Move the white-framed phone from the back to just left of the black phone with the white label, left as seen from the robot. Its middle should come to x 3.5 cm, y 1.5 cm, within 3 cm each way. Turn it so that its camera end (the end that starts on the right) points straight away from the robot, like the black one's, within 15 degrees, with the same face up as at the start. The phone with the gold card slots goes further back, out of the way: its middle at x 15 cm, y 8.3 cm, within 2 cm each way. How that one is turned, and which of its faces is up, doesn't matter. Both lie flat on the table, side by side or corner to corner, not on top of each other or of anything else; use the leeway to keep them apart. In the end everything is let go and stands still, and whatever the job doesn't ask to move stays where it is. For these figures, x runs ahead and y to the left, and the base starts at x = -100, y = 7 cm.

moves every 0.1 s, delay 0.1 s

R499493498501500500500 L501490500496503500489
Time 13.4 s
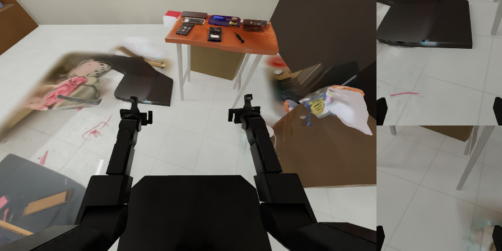C560 R569629353505554584599488502099e578606235 L436632351488555582599517503099e432605235

R499486496502500500500 L501478500492505499489
R498473493505499500500 L501452506491508499494
R497466489506499500500 L499434511489511501500
R497464487506500500500 L498423515490512502500
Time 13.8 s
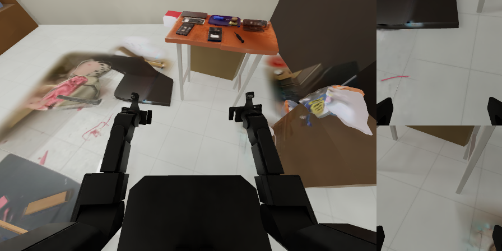C560 R568623352504551586599488502099e578606234 L439627348498572569599512490088e428603238

R498462488507500499500 L499427512489512502500
R499461488507500499500 L499434509487513503500
R499462487506500499500 L500436508487513504500
R499462487507500499500 L500437509487513506500e399393559
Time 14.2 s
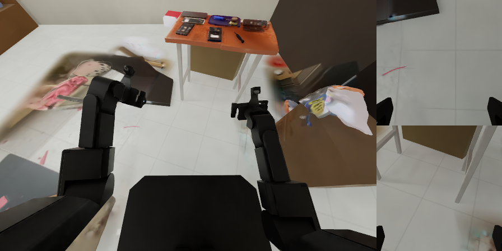C560 R566610348504545589599488502099e578606230 L443602350513587549595504469088e416591257

R500462487507500499500 L491441504486516514500e402363558
R500463487506500499500 L489443502485517515500e439361552
R501462487507500499500 L495443505485517513500
R501461487507500499500 L496449506485518513500
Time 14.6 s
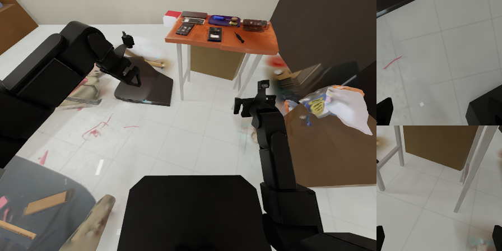C560 R565596344503538592599488502099e578606228 L445578350514596524584501445088e388545279

R501463486506500499500 L496453507486519513500
R500462487507500499500 L492460509491519513500
R501462487507500499500 L497467511494521511500
R501462487507501499500 L509488507495524506500e528459517
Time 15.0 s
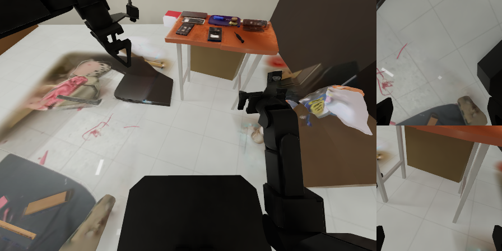C560 R563582340503531595599488501099e578606228 L446558351505600504561500420088e392507290

R501460488507501499500 L509501509499525505500e524479516
R500459489507500499500 L508513507499525502500
R499456489508500499500 L510520508500525501500
R500453490509500499500 L512528506500523500500
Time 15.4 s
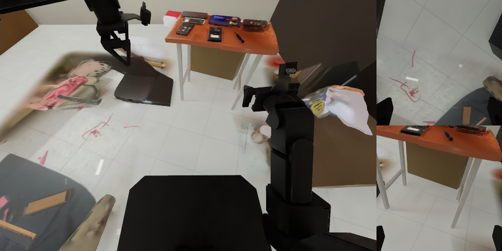C560 R562571335503527596599487500099e578606229 L450559353500600501523501403088e400499296

R499454490509500499500 L512538503498522500500e522508517
R500462492508500499500 L509532502498516500500e520502514
R500469493507500499500 L503521503499510503500
R501482495504500499500 L503507503500505500500
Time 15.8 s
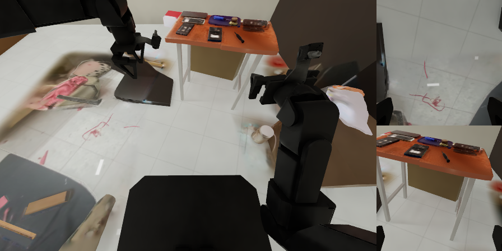C560 R562558332503519598599487500099e578606234 L454572354500600500494500400088e407502302

R502489498503500499500 L503502503
R503493499 L503502500
R503494499 L504503500
R502494500 L504503499
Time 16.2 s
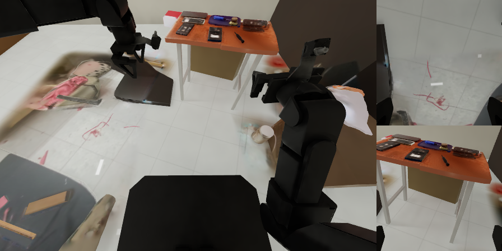C560 R561556331503518598599487500099e578606235 L454572355500600501492501400088e408502302

R502493500 L504503499
R502494499 L503502500
R502496499 L502501500
hold
hold
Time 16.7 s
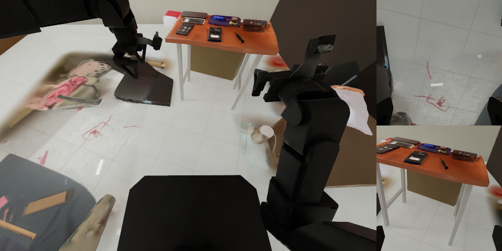C560 R562554331503516599599487499099e579606236 L455572355500600500492500400088e408502303

hold
B505499500
B510498499
B515497498
B519496497
B520496497
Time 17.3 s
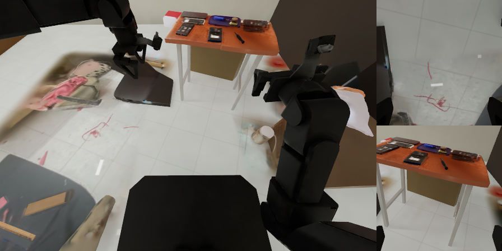C560 R562554331503516599599487499099e579606235 L455572355500600500492500400088e408502303

B520496497
B520496497
B520496497
B520495497
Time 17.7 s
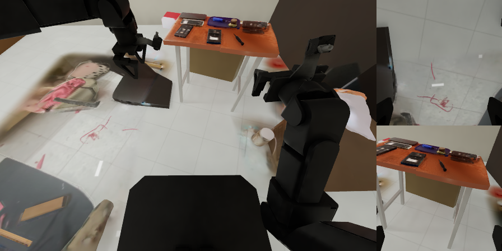C560 R562554331503516599599487499099e579606235 L455572355500600500492500400088e408502303

B520495497
B520495497
B520496497
B520496497
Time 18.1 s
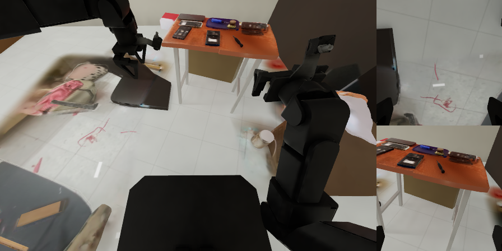C560 R562554331503516599599487499099e579606236 L455572355500600500492500400088e408502303

B520496497
B520495496
B520495496
B520495497
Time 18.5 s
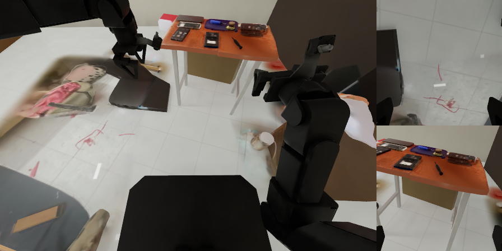C560 R562554331503516599599487499099e579606236 L455572355500600500492500400088e408502303

B520496497
B520496497
B520496497
B520495496
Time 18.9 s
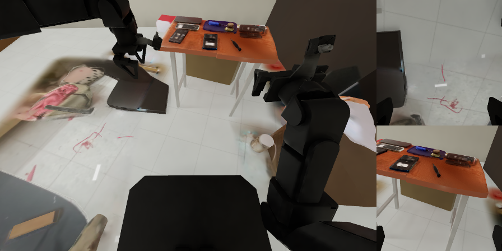C560 R562554331503516599599487499099e579606236 L455572355500600500492500400088e408502303

B520495496
B520495497
B520496497
B520496497
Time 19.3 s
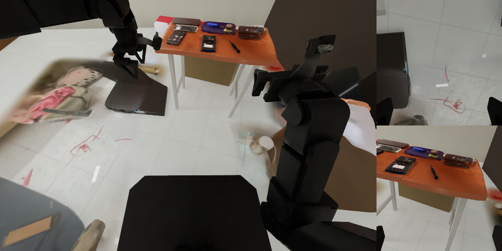C560 R562554331503516599599487499099e579606236 L455572355500600500492500400088e408502303

B520496497
B520496497
B520495497
B520495496
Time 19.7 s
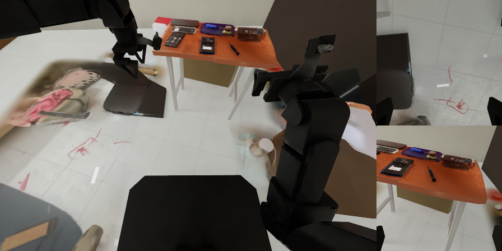C560 R562554331503516599599487499099e579606236 L455572355500600500492500400088e408502303

B520495496
B520495497
B520496497
B520496497
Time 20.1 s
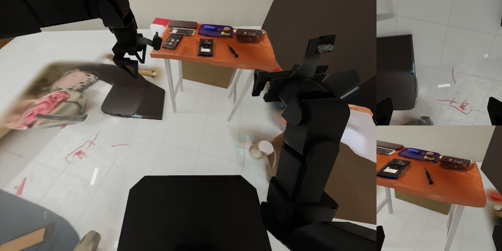C560 R562554331503516599599487499099e579606236 L455572355500600500492500400088e408502303

B520496497
B520496497
B520495496
B520495496
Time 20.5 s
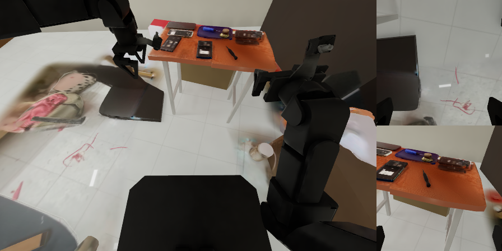C560 R562554331503516599599487499099e579606236 L455572355500600500492500400088e408502303

B520495496
B520496497
B520496497
B520496497
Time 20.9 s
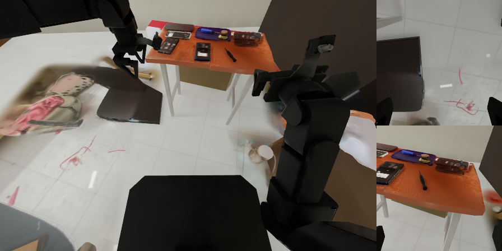C560 R562554331503516599599487499099e579606236 L455572355500600500492500400088e408502303

B520496497
B520495497
B520495497
B520495497
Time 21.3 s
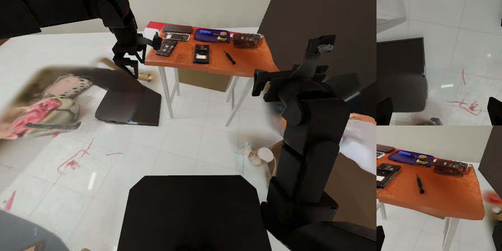C560 R562554331503516599599487499099e579606236 L455572355500600500492500400088e408502303

B520496496
B520496496
B520496497
B520496497
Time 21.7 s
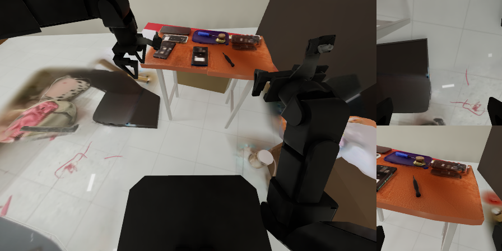C560 R562554331503516599599487499099e579606236 L455572355500600500492500400088e408502303

B520495497
B520495497
B520495496
B520496496
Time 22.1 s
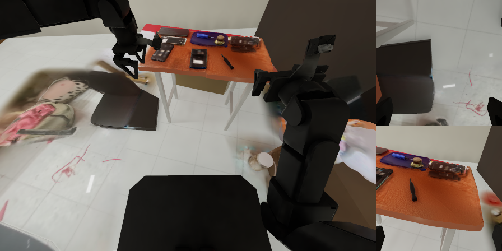C560 R562554331503516599599487499099e579606236 L455572355500600500492500400088e408502303

B520496497
B520496497
B520496497
B520495497
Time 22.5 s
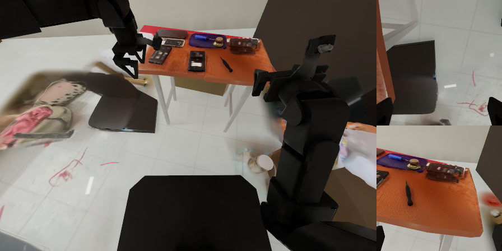C560 R562554331503516599599487499099e579606236 L455572355500600500492500400088e408502303

B520495496
B520495496
B520496497
B520496497
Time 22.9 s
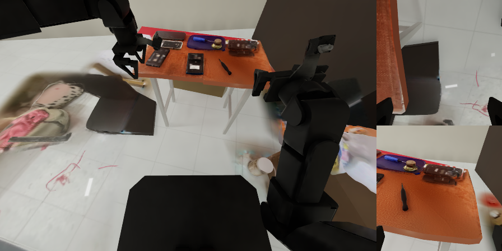C560 R562554331503516599599487499099e579606236 L455572355500600500492500400088e408502303

B520496497
B520496497
B520496496
B520495496
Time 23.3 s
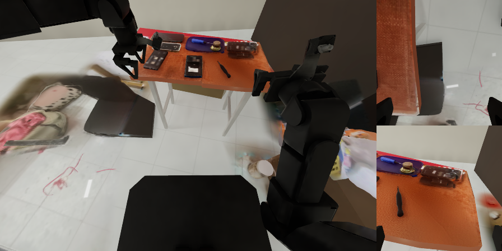C560 R562554331503516599599487499099e579606236 L455572355500600500492500400088e408502303

B520495497
B520495497
B520496497
B520496497
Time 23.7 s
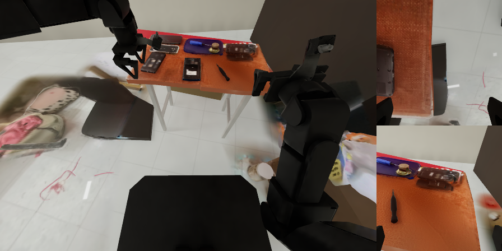C560 R562554331503516599599487499099e579606236 L455572355500600500492500400088e408502303

B520496497
B520496497
B520496496
B520496496
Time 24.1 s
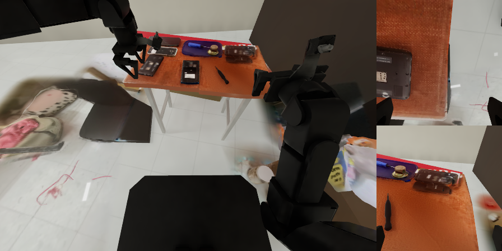C560 R562554331503516599599487499099e579606236 L455572355500600500492500400088e408502303

B520495496
B520495497
B520495497
B520496497
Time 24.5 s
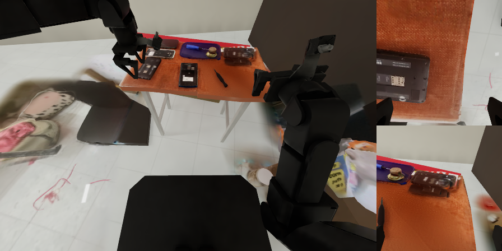C560 R562554331503516599599487499099e579606236 L455572355500600500492500400088e408502303

B520496497
B520496497
B520496497
B520495496
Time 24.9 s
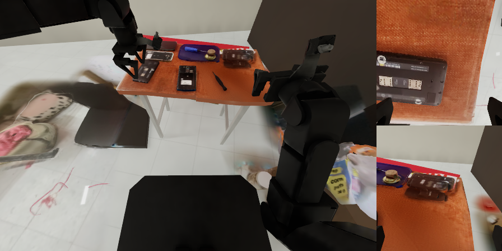C560 R562554331503516599599487499099e579606236 L455572355500600500492500400088e408502303

B520495496
B520495496
B520496497
B520496497
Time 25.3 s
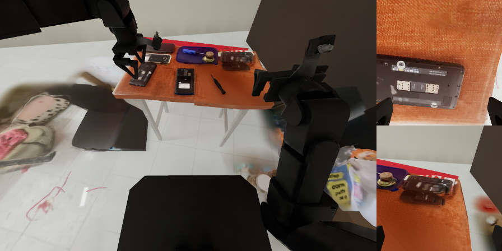C560 R562554331503516599599487499099e579606236 L455572355500600500492500400088e408502303

B520496497
B520496497
B520496497
B520496497
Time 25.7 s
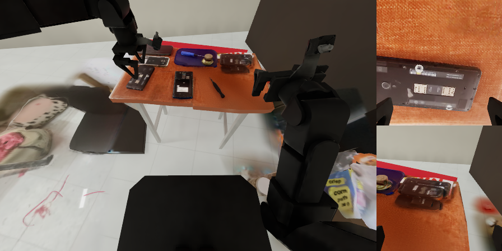C560 R562554331503516599599487499099e579606236 L455572355500600500492500400088e408502303

B520496496
B520495496
B520495497
B520495497
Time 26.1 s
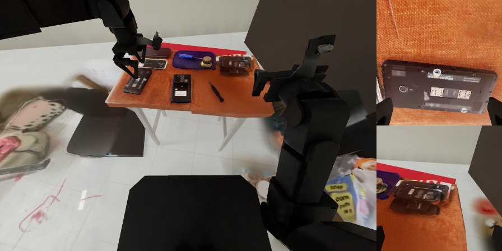C560 R562554331503516599599487499099e579606236 L455572355500600500492500400088e408502303

B520496497
B520496497
B520496497
B520496496
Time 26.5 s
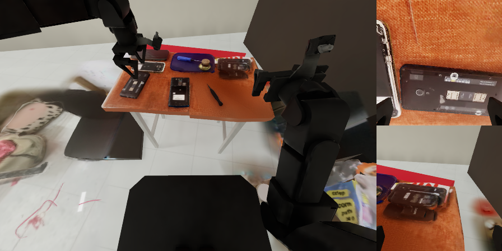C560 R562554331503516599599487499099e579606236 L455572355500600500492500400088e408502303

B520496496
B520496497
B520495497
B520495497
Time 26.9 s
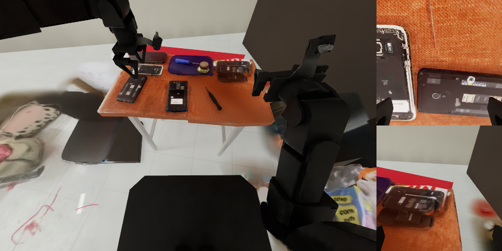C560 R562554331503516599599487499099e579606236 L455572355500600500492500400088e408502303

B521495497
B521496496
B521496496
B520496497
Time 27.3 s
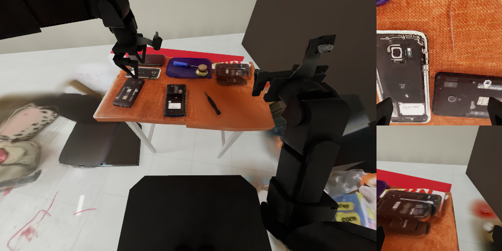C560 R562554331503516599599487499099e579606236 L455572355500600500492500400088e408502303

B520496497
B520496497
B520496497
B520496496
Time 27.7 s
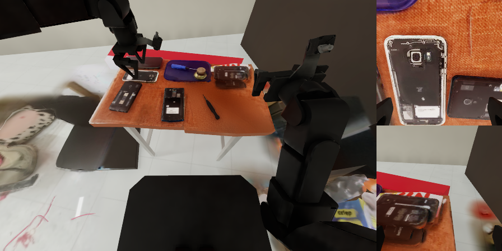C560 R562554331503516599599487499099e579606236 L455572355500600500492500400088e408502303

B520495496
B520495497
B515496498
B510497499
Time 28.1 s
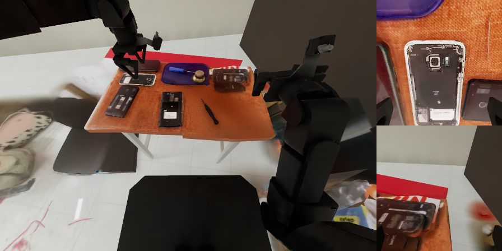C560 R562554331503516599599487499099e579606235 L455572355500600500492500400088e408502302

B506498499
hold
hold
hold
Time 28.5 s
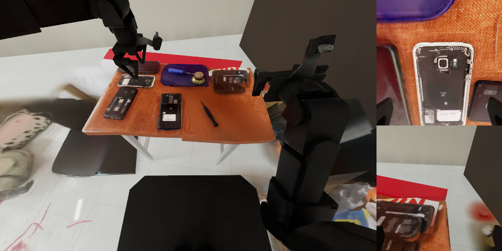C560 R562554331503516599599487499099e579606236 L455572355500600500492500400088e408502303

hold
L502504499
L503509498
L504513497
L505513496e504502503
L506510496e504499502
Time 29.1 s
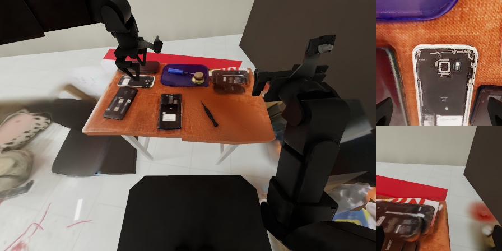C560 R562554331503516599599487499099e579606236 L455576355501600500493500400088e408504303

L503508496
L506505497500501501500
L507504497
L507507496
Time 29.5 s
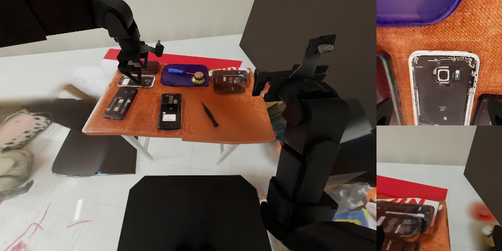C560 R562554331503516599599487499099e579606236 L455578355501600501494501400088e409504303

L507509495
L507508495
L506505496
L506503498
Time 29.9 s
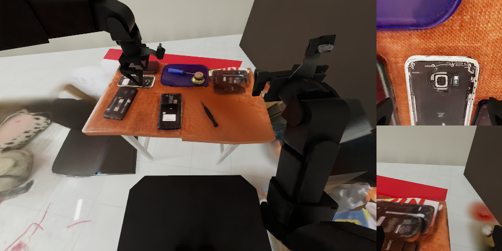C560 R562554331503516599599487499099e579606236 L456580354500600500494501400088e409505303

L505503498
L505502498
L504502497
L501502498
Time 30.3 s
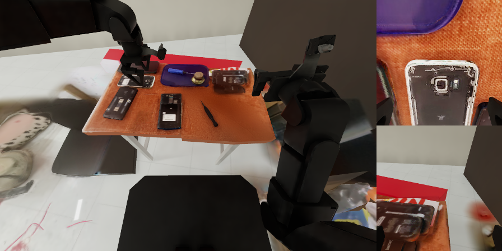C560 R562554331503516599599487499099e579606236 L457580354500600501493501400088e409505304

L500502499
hold
hold
hold
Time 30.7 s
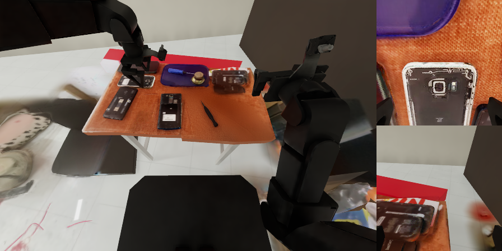C560 R562554331503516599599487499099e579606236 L457580354500600500493500400088e409505304

hold
L500503500
L500506500
L501507499
L501505500
L500504501
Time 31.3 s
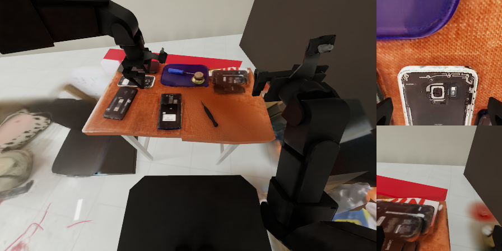C560 R562554331503516599599487499099e579606236 L457583353500600500492500400088e409506304

L500504501
L501505501
L501504501
L501504501
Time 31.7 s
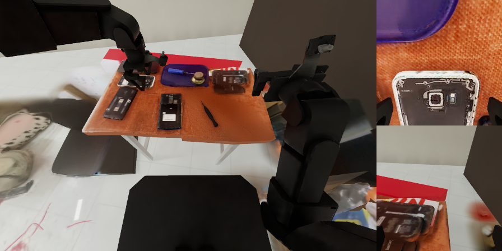C560 R562554331503516599599487499099e579606236 L457585353499600500492500400088e410507304

L500504502
L500500500
hold
hold
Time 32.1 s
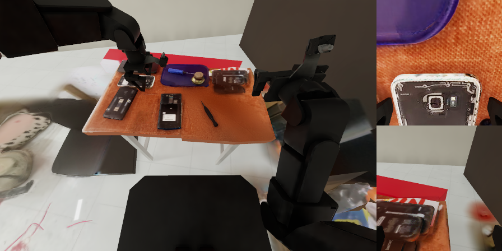C560 R562554331503516599599487499099e579606236 L457585353499600500491500400088e410508304

hold
L499500501500499499460
L499500501500499499460
L499496501500499499460
L499492501500500499460
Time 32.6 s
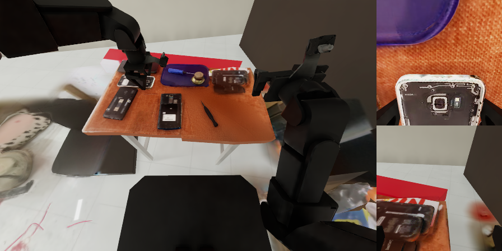C560 R562554331503516599599487499099e579606236 L457585353500600500492500400072e410508304

L499488501501500499460
L498484503501499500460
L499482502
L498479505
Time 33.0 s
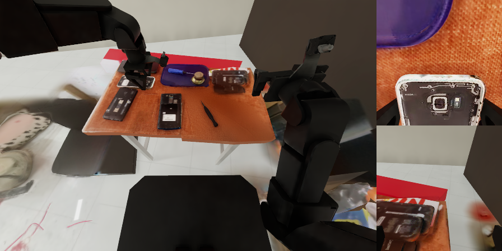C560 R562554331503516599599487499099e579606236 L458584352500600498492498400072e410508304

L498482505
L498487504
L498491503
L498491503
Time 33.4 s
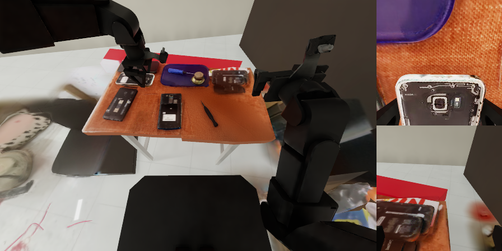C560 R562554331503516599599487499099e579606236 L458582352500600499492499400072e410506304

L497491503
L497491503
L499492503
L500495502
hold
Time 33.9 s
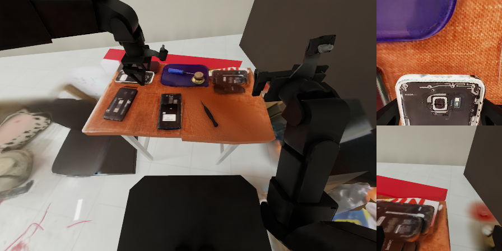C560 R562554331503516599599487499099e579606236 L458580353500600500492500400072e410504304

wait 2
L500494497500494500490
L500489494500488500490
L499491488501481500490
L499497483501474500490
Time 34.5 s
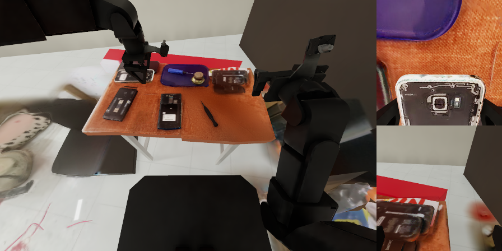C560 R562554331503516599599487499099e579606236 L459577352500600500507500400072e408503303

L500503477499475500490
L503503476498476500490e490491491
L504502478499475500490e493489492
L502500480501476501490
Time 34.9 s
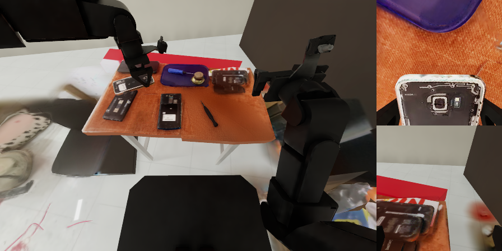C560 R562554331503516599599487499099e579606236 L460577346500600500548500412072e403500299

L503501478500476499490
L504502477499475499490
L505501479499475499490
L507500480500475498490
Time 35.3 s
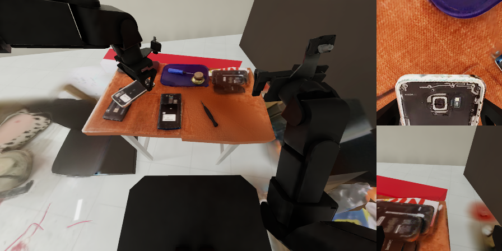C560 R562554331503516599599487499099e579606236 L460577339499600500579501439072e401499297

L506500481501475498490e500501500
L506502479500475499490e501505502
L506506480499476500490
L511510481500476498490
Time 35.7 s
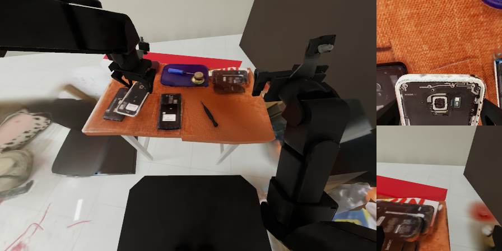C560 R562554331503516599599487499099e579606236 L459576333499600502598502479072e401500297

L510518481498482498490
L513519484498489498490
L510515493499494499490
L510514495
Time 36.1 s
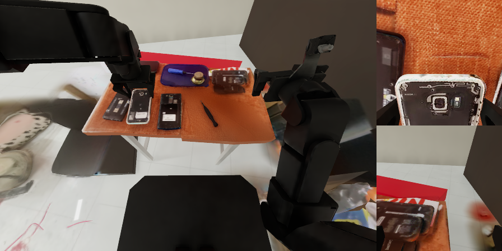C560 R562554331503516599599487499099e579606236 L460580328499600502600501506072e401508298

L506514497
L505514498
L505513498
L505511499
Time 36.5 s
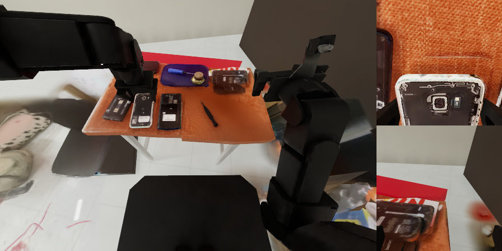C560 R562554331503516599599487499099e579606236 L461584327499600501600501506072e401511299

L505507500
L505505500
L505504501
L505505501
L505505501
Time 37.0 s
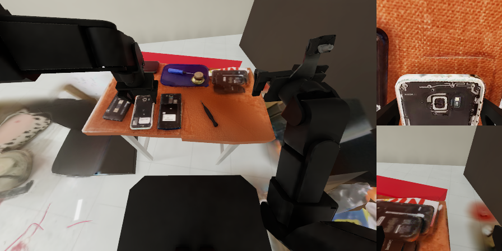C560 R562554331503516599599487499099e579606236 L462585326499600501600501505072e401512299

L503504500
L501503500
L500503500
L500503499
L500501500
L500499501
L499499501500500500514
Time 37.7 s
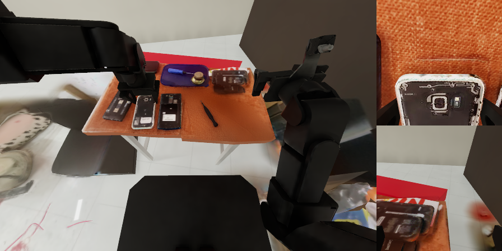C560 R562554331503516599599487499099e579606236 L462585327500600501600500505072e402513300

L499499501500500500511
L499499500500500500510
hold
hold
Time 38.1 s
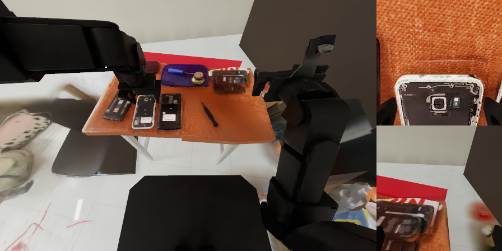C560 R562554331503516599599487499099e579606236 L463585327500600501600500505081e402513300

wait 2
L499493500
L500487499
L492478499501502500500
L484470500501505500500
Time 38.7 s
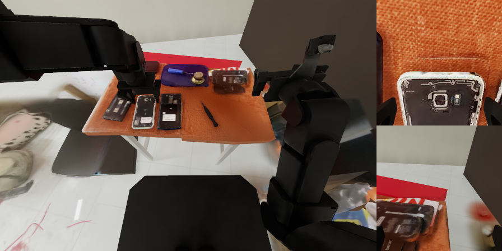C560 R562554331503516599599487499099e579606236 L463583327500600499600500504081e401511299

L470474499502506501500
L460483498502505501500e469482469
L468492494500503501500e475492476
L475498494499502500511
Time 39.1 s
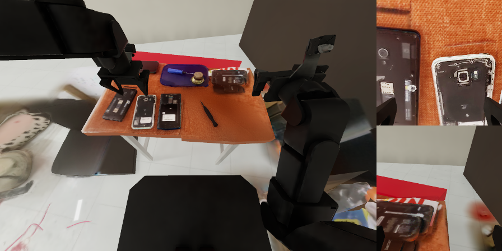C560 R562554331503516599599487499099e579606236 L454575327500600501600500495081e395503292

L478499496500505500511
L474499498501502501506
L477499497500501501500
L485498498
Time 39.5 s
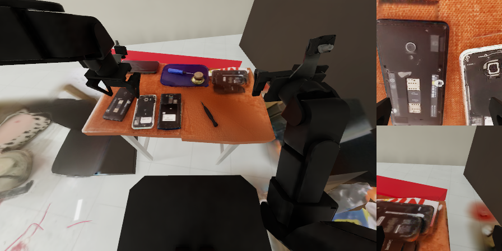C560 R562554331503516599599487499099e579606236 L447576325500600500599500488091e389502286

L487499499501500500500
L488501499
L487502499
L487502499500500500500
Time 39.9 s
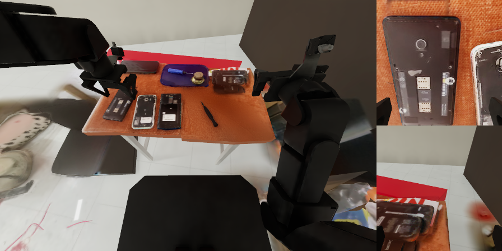C560 R562554331503516599599487499099e579606236 L444576325500600500599500485091e387501284

L487503499
L486504499500499501500
L489502500
L492501499
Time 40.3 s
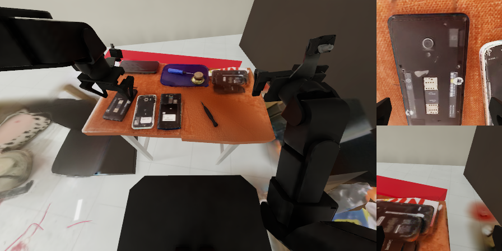C560 R562554331503516599599487499099e579606236 L442577325500600500598500482091e386502282

L494500500
L494500500
L494500500
L494500500
L495500499
L497499500
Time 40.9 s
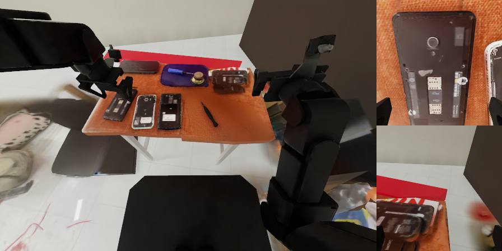C560 R562554331503516599599487499099e579606236 L440578324500600500599500484091e385502282

hold
hold
hold
hold
hold
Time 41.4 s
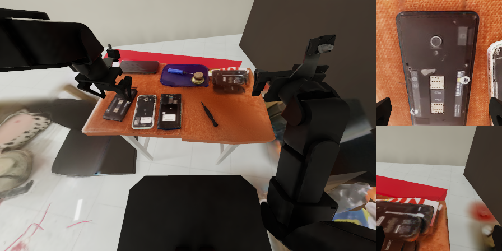C560 R562554331503516599599487499099e579606236 L440577324500600500599500484091e385501281

hold
L499503500
L499506500
L499506500
L499508499
L499510499
L499512498
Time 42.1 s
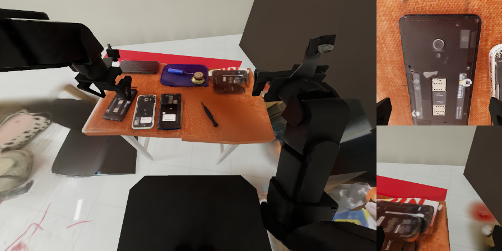C560 R562554331503516599599487499099e579606236 L440578325500600501599500484091e385502281

L499513497
L500512497
L500512497
L500512497
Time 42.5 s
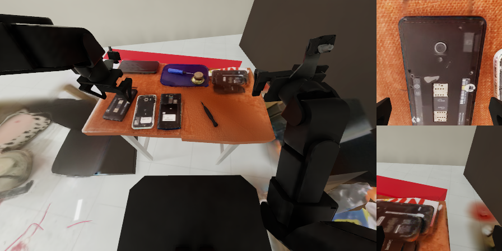C560 R562554331503516599599487499099e579606236 L439580325500600502599500484091e385503282

L501512497
L501512497
L501512497
L501512497
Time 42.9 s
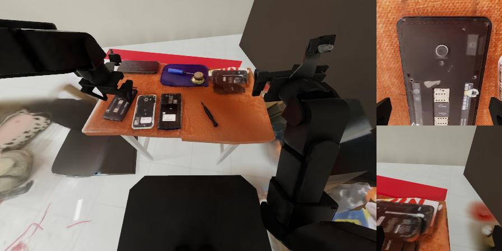C560 R562554331503516599599487499099e579606236 L439582325500600502599500485091e385504282

L502512497
L502512497
L502512497
L503511497
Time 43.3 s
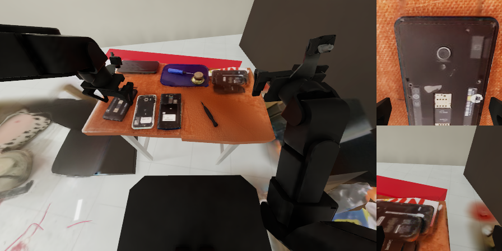C560 R562554331503516599599487499099e579606236 L439584325500600502599500485091e385505282

L503509497
L503507497
L503507498
L503507498
L503507498
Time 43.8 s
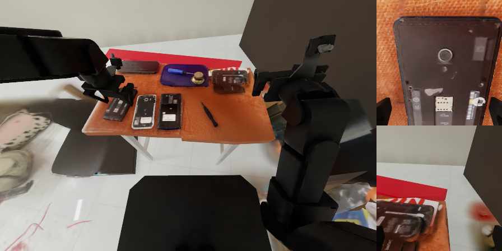C560 R562554331503516599599487499099e579606236 L438585325500600501599500485091e385505282

L503505497
L500500500
L500500500500500500500
hold
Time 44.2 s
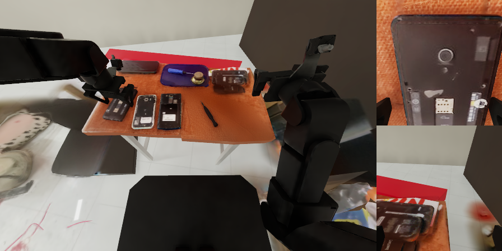C560 R562554331503516599599487499099e579606236 L438585325500600501599500485091e385506282

hold
L502500500500501500460
L502500500500501500460
L501495500500501500460
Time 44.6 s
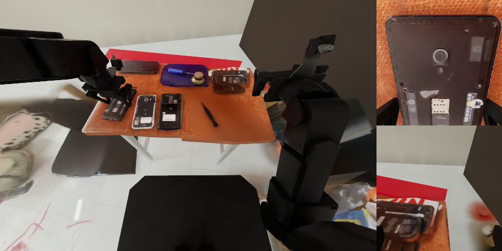C560 R562554331503516599599487499099e579606236 L438585325500600501599500485074e385505282

L501491500500501500460
L501488500500501500460
L502484502501501499460
L502486504
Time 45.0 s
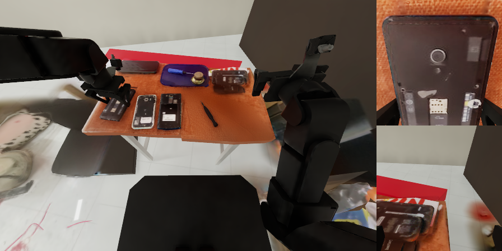C560 R562554331503516599599487499099e579606236 L438584325499600499599501485072e385505282

L501491503
L501494501
L501494501
L501494501
L501494501
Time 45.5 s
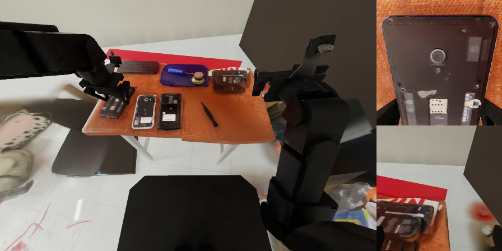C560 R562554331503516599599487499099e579606236 L438582325499600500599501484072e385504282

L501496500
L501498500
hold
hold
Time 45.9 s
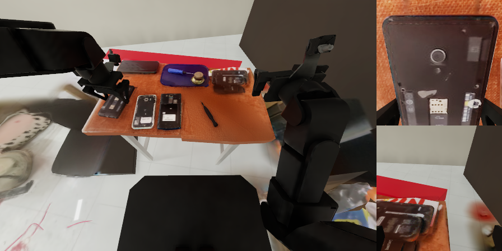C560 R562554331503516599599487499099e579606236 L438581325500600500599500484072e385503281

hold
L501498506
L501496512
L502497522
L502499530500498501490
L506501532
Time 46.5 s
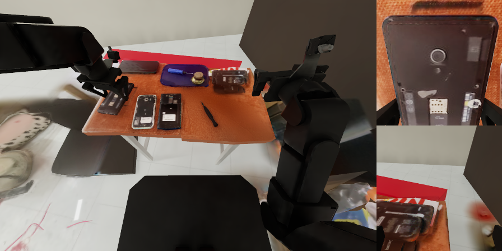C560 R562554331503516599599487499099e579606236 L438580329501600500599499485072e385503282

L507503529
L503504522
L502508516
L504510512
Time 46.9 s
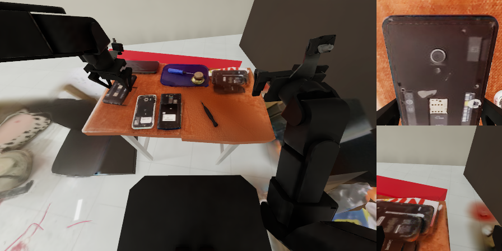C560 R562554331503516599599487499099e579606236 L439579338500600501599500485072e389503287

L505511510
L505511506
L504513503
L504514502
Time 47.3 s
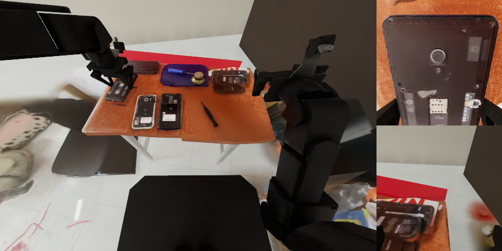C560 R562554331503516599599487499099e579606236 L439580341500600501599500486072e391503289

L505514501
L505513500
L505512501e507502507
L504511500e507501507
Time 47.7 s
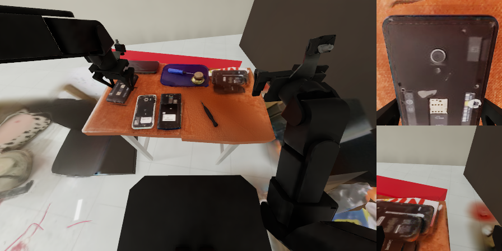C560 R562554331503516599599487499099e579606236 L439582342501600501599499486072e391504289

L503509499
L503506501
L503505501
L503505501
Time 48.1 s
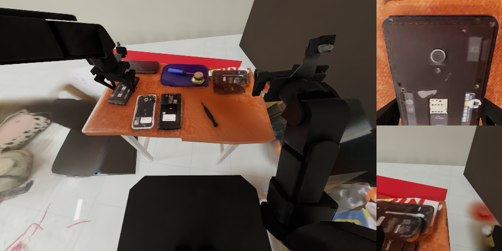C560 R562554331503516599599487499099e579606236 L439584341501600500599499486072e392504290

L502505501
L501504500
L500503500
hold
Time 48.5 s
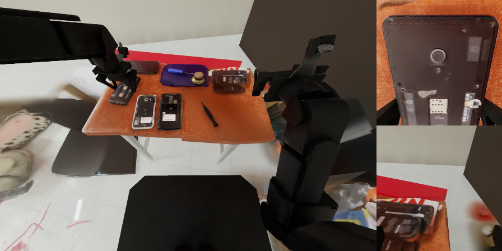C560 R562554331503516599599487499099e579606236 L440584342500600500599500485072e393504291

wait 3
L500501499500499500514
L500501499500499500511
L501501499500500500510
hold
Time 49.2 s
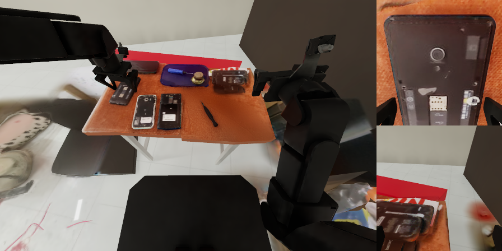C560 R562554331503516599599487499099e579606236 L440585342500600500599500486081e393504291

hold
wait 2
L500493500
L500485500
L500469501
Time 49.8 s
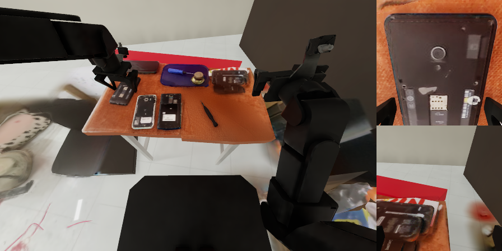C560 R562554331503516599599487499099e579606236 L440584342500600499599500486082e393503291

L500455503
L496448498503500499500
L491450491
L491469492
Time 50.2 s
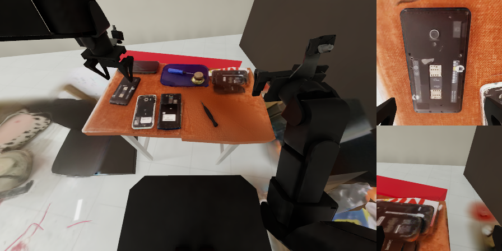C560 R562554331503516599599487499099e579606236 L440570340499600498599501485082e392497288

L492486498503499499500
L496497498
L496498498
L495498499
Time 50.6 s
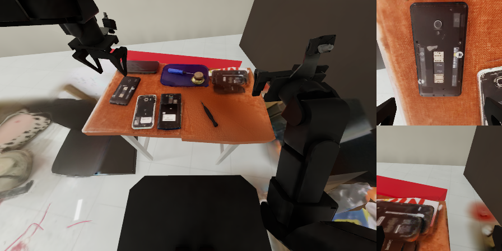C560 R562554331503516599599487499099e579606236 L439564340499600500599501484082e391493285

L495498499
L496499499
L498499499
hold
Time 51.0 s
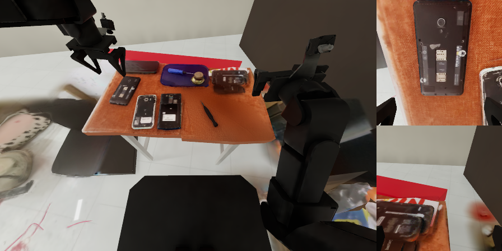C560 R562554331503516599599487499099e579606236 L438564339500600500599500485082e390494284

hold
hold
hold
hold
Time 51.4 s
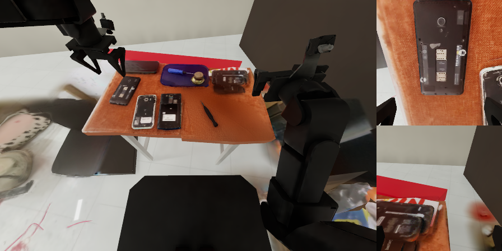C560 R562554331503516599599487499099e579606236 L438564339500600500599500485082e390494284

hold
hold
hold
hold
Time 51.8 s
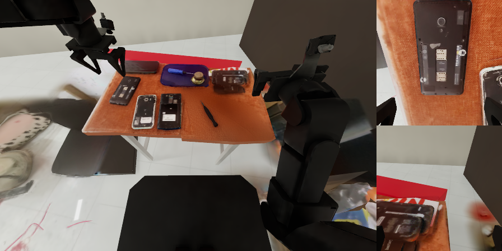C560 R562554331503516599599487499099e579606236 L438564339500600500599500485082e390494284

hold
hold
hold
hold
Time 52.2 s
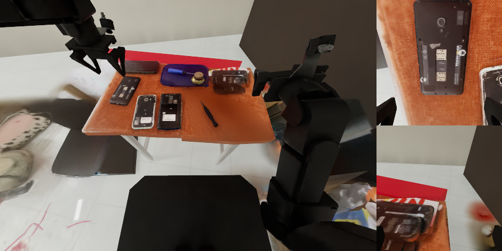C560 R562554331503516599599487499099e579606236 L438564339500600500599500485082e390493284

done
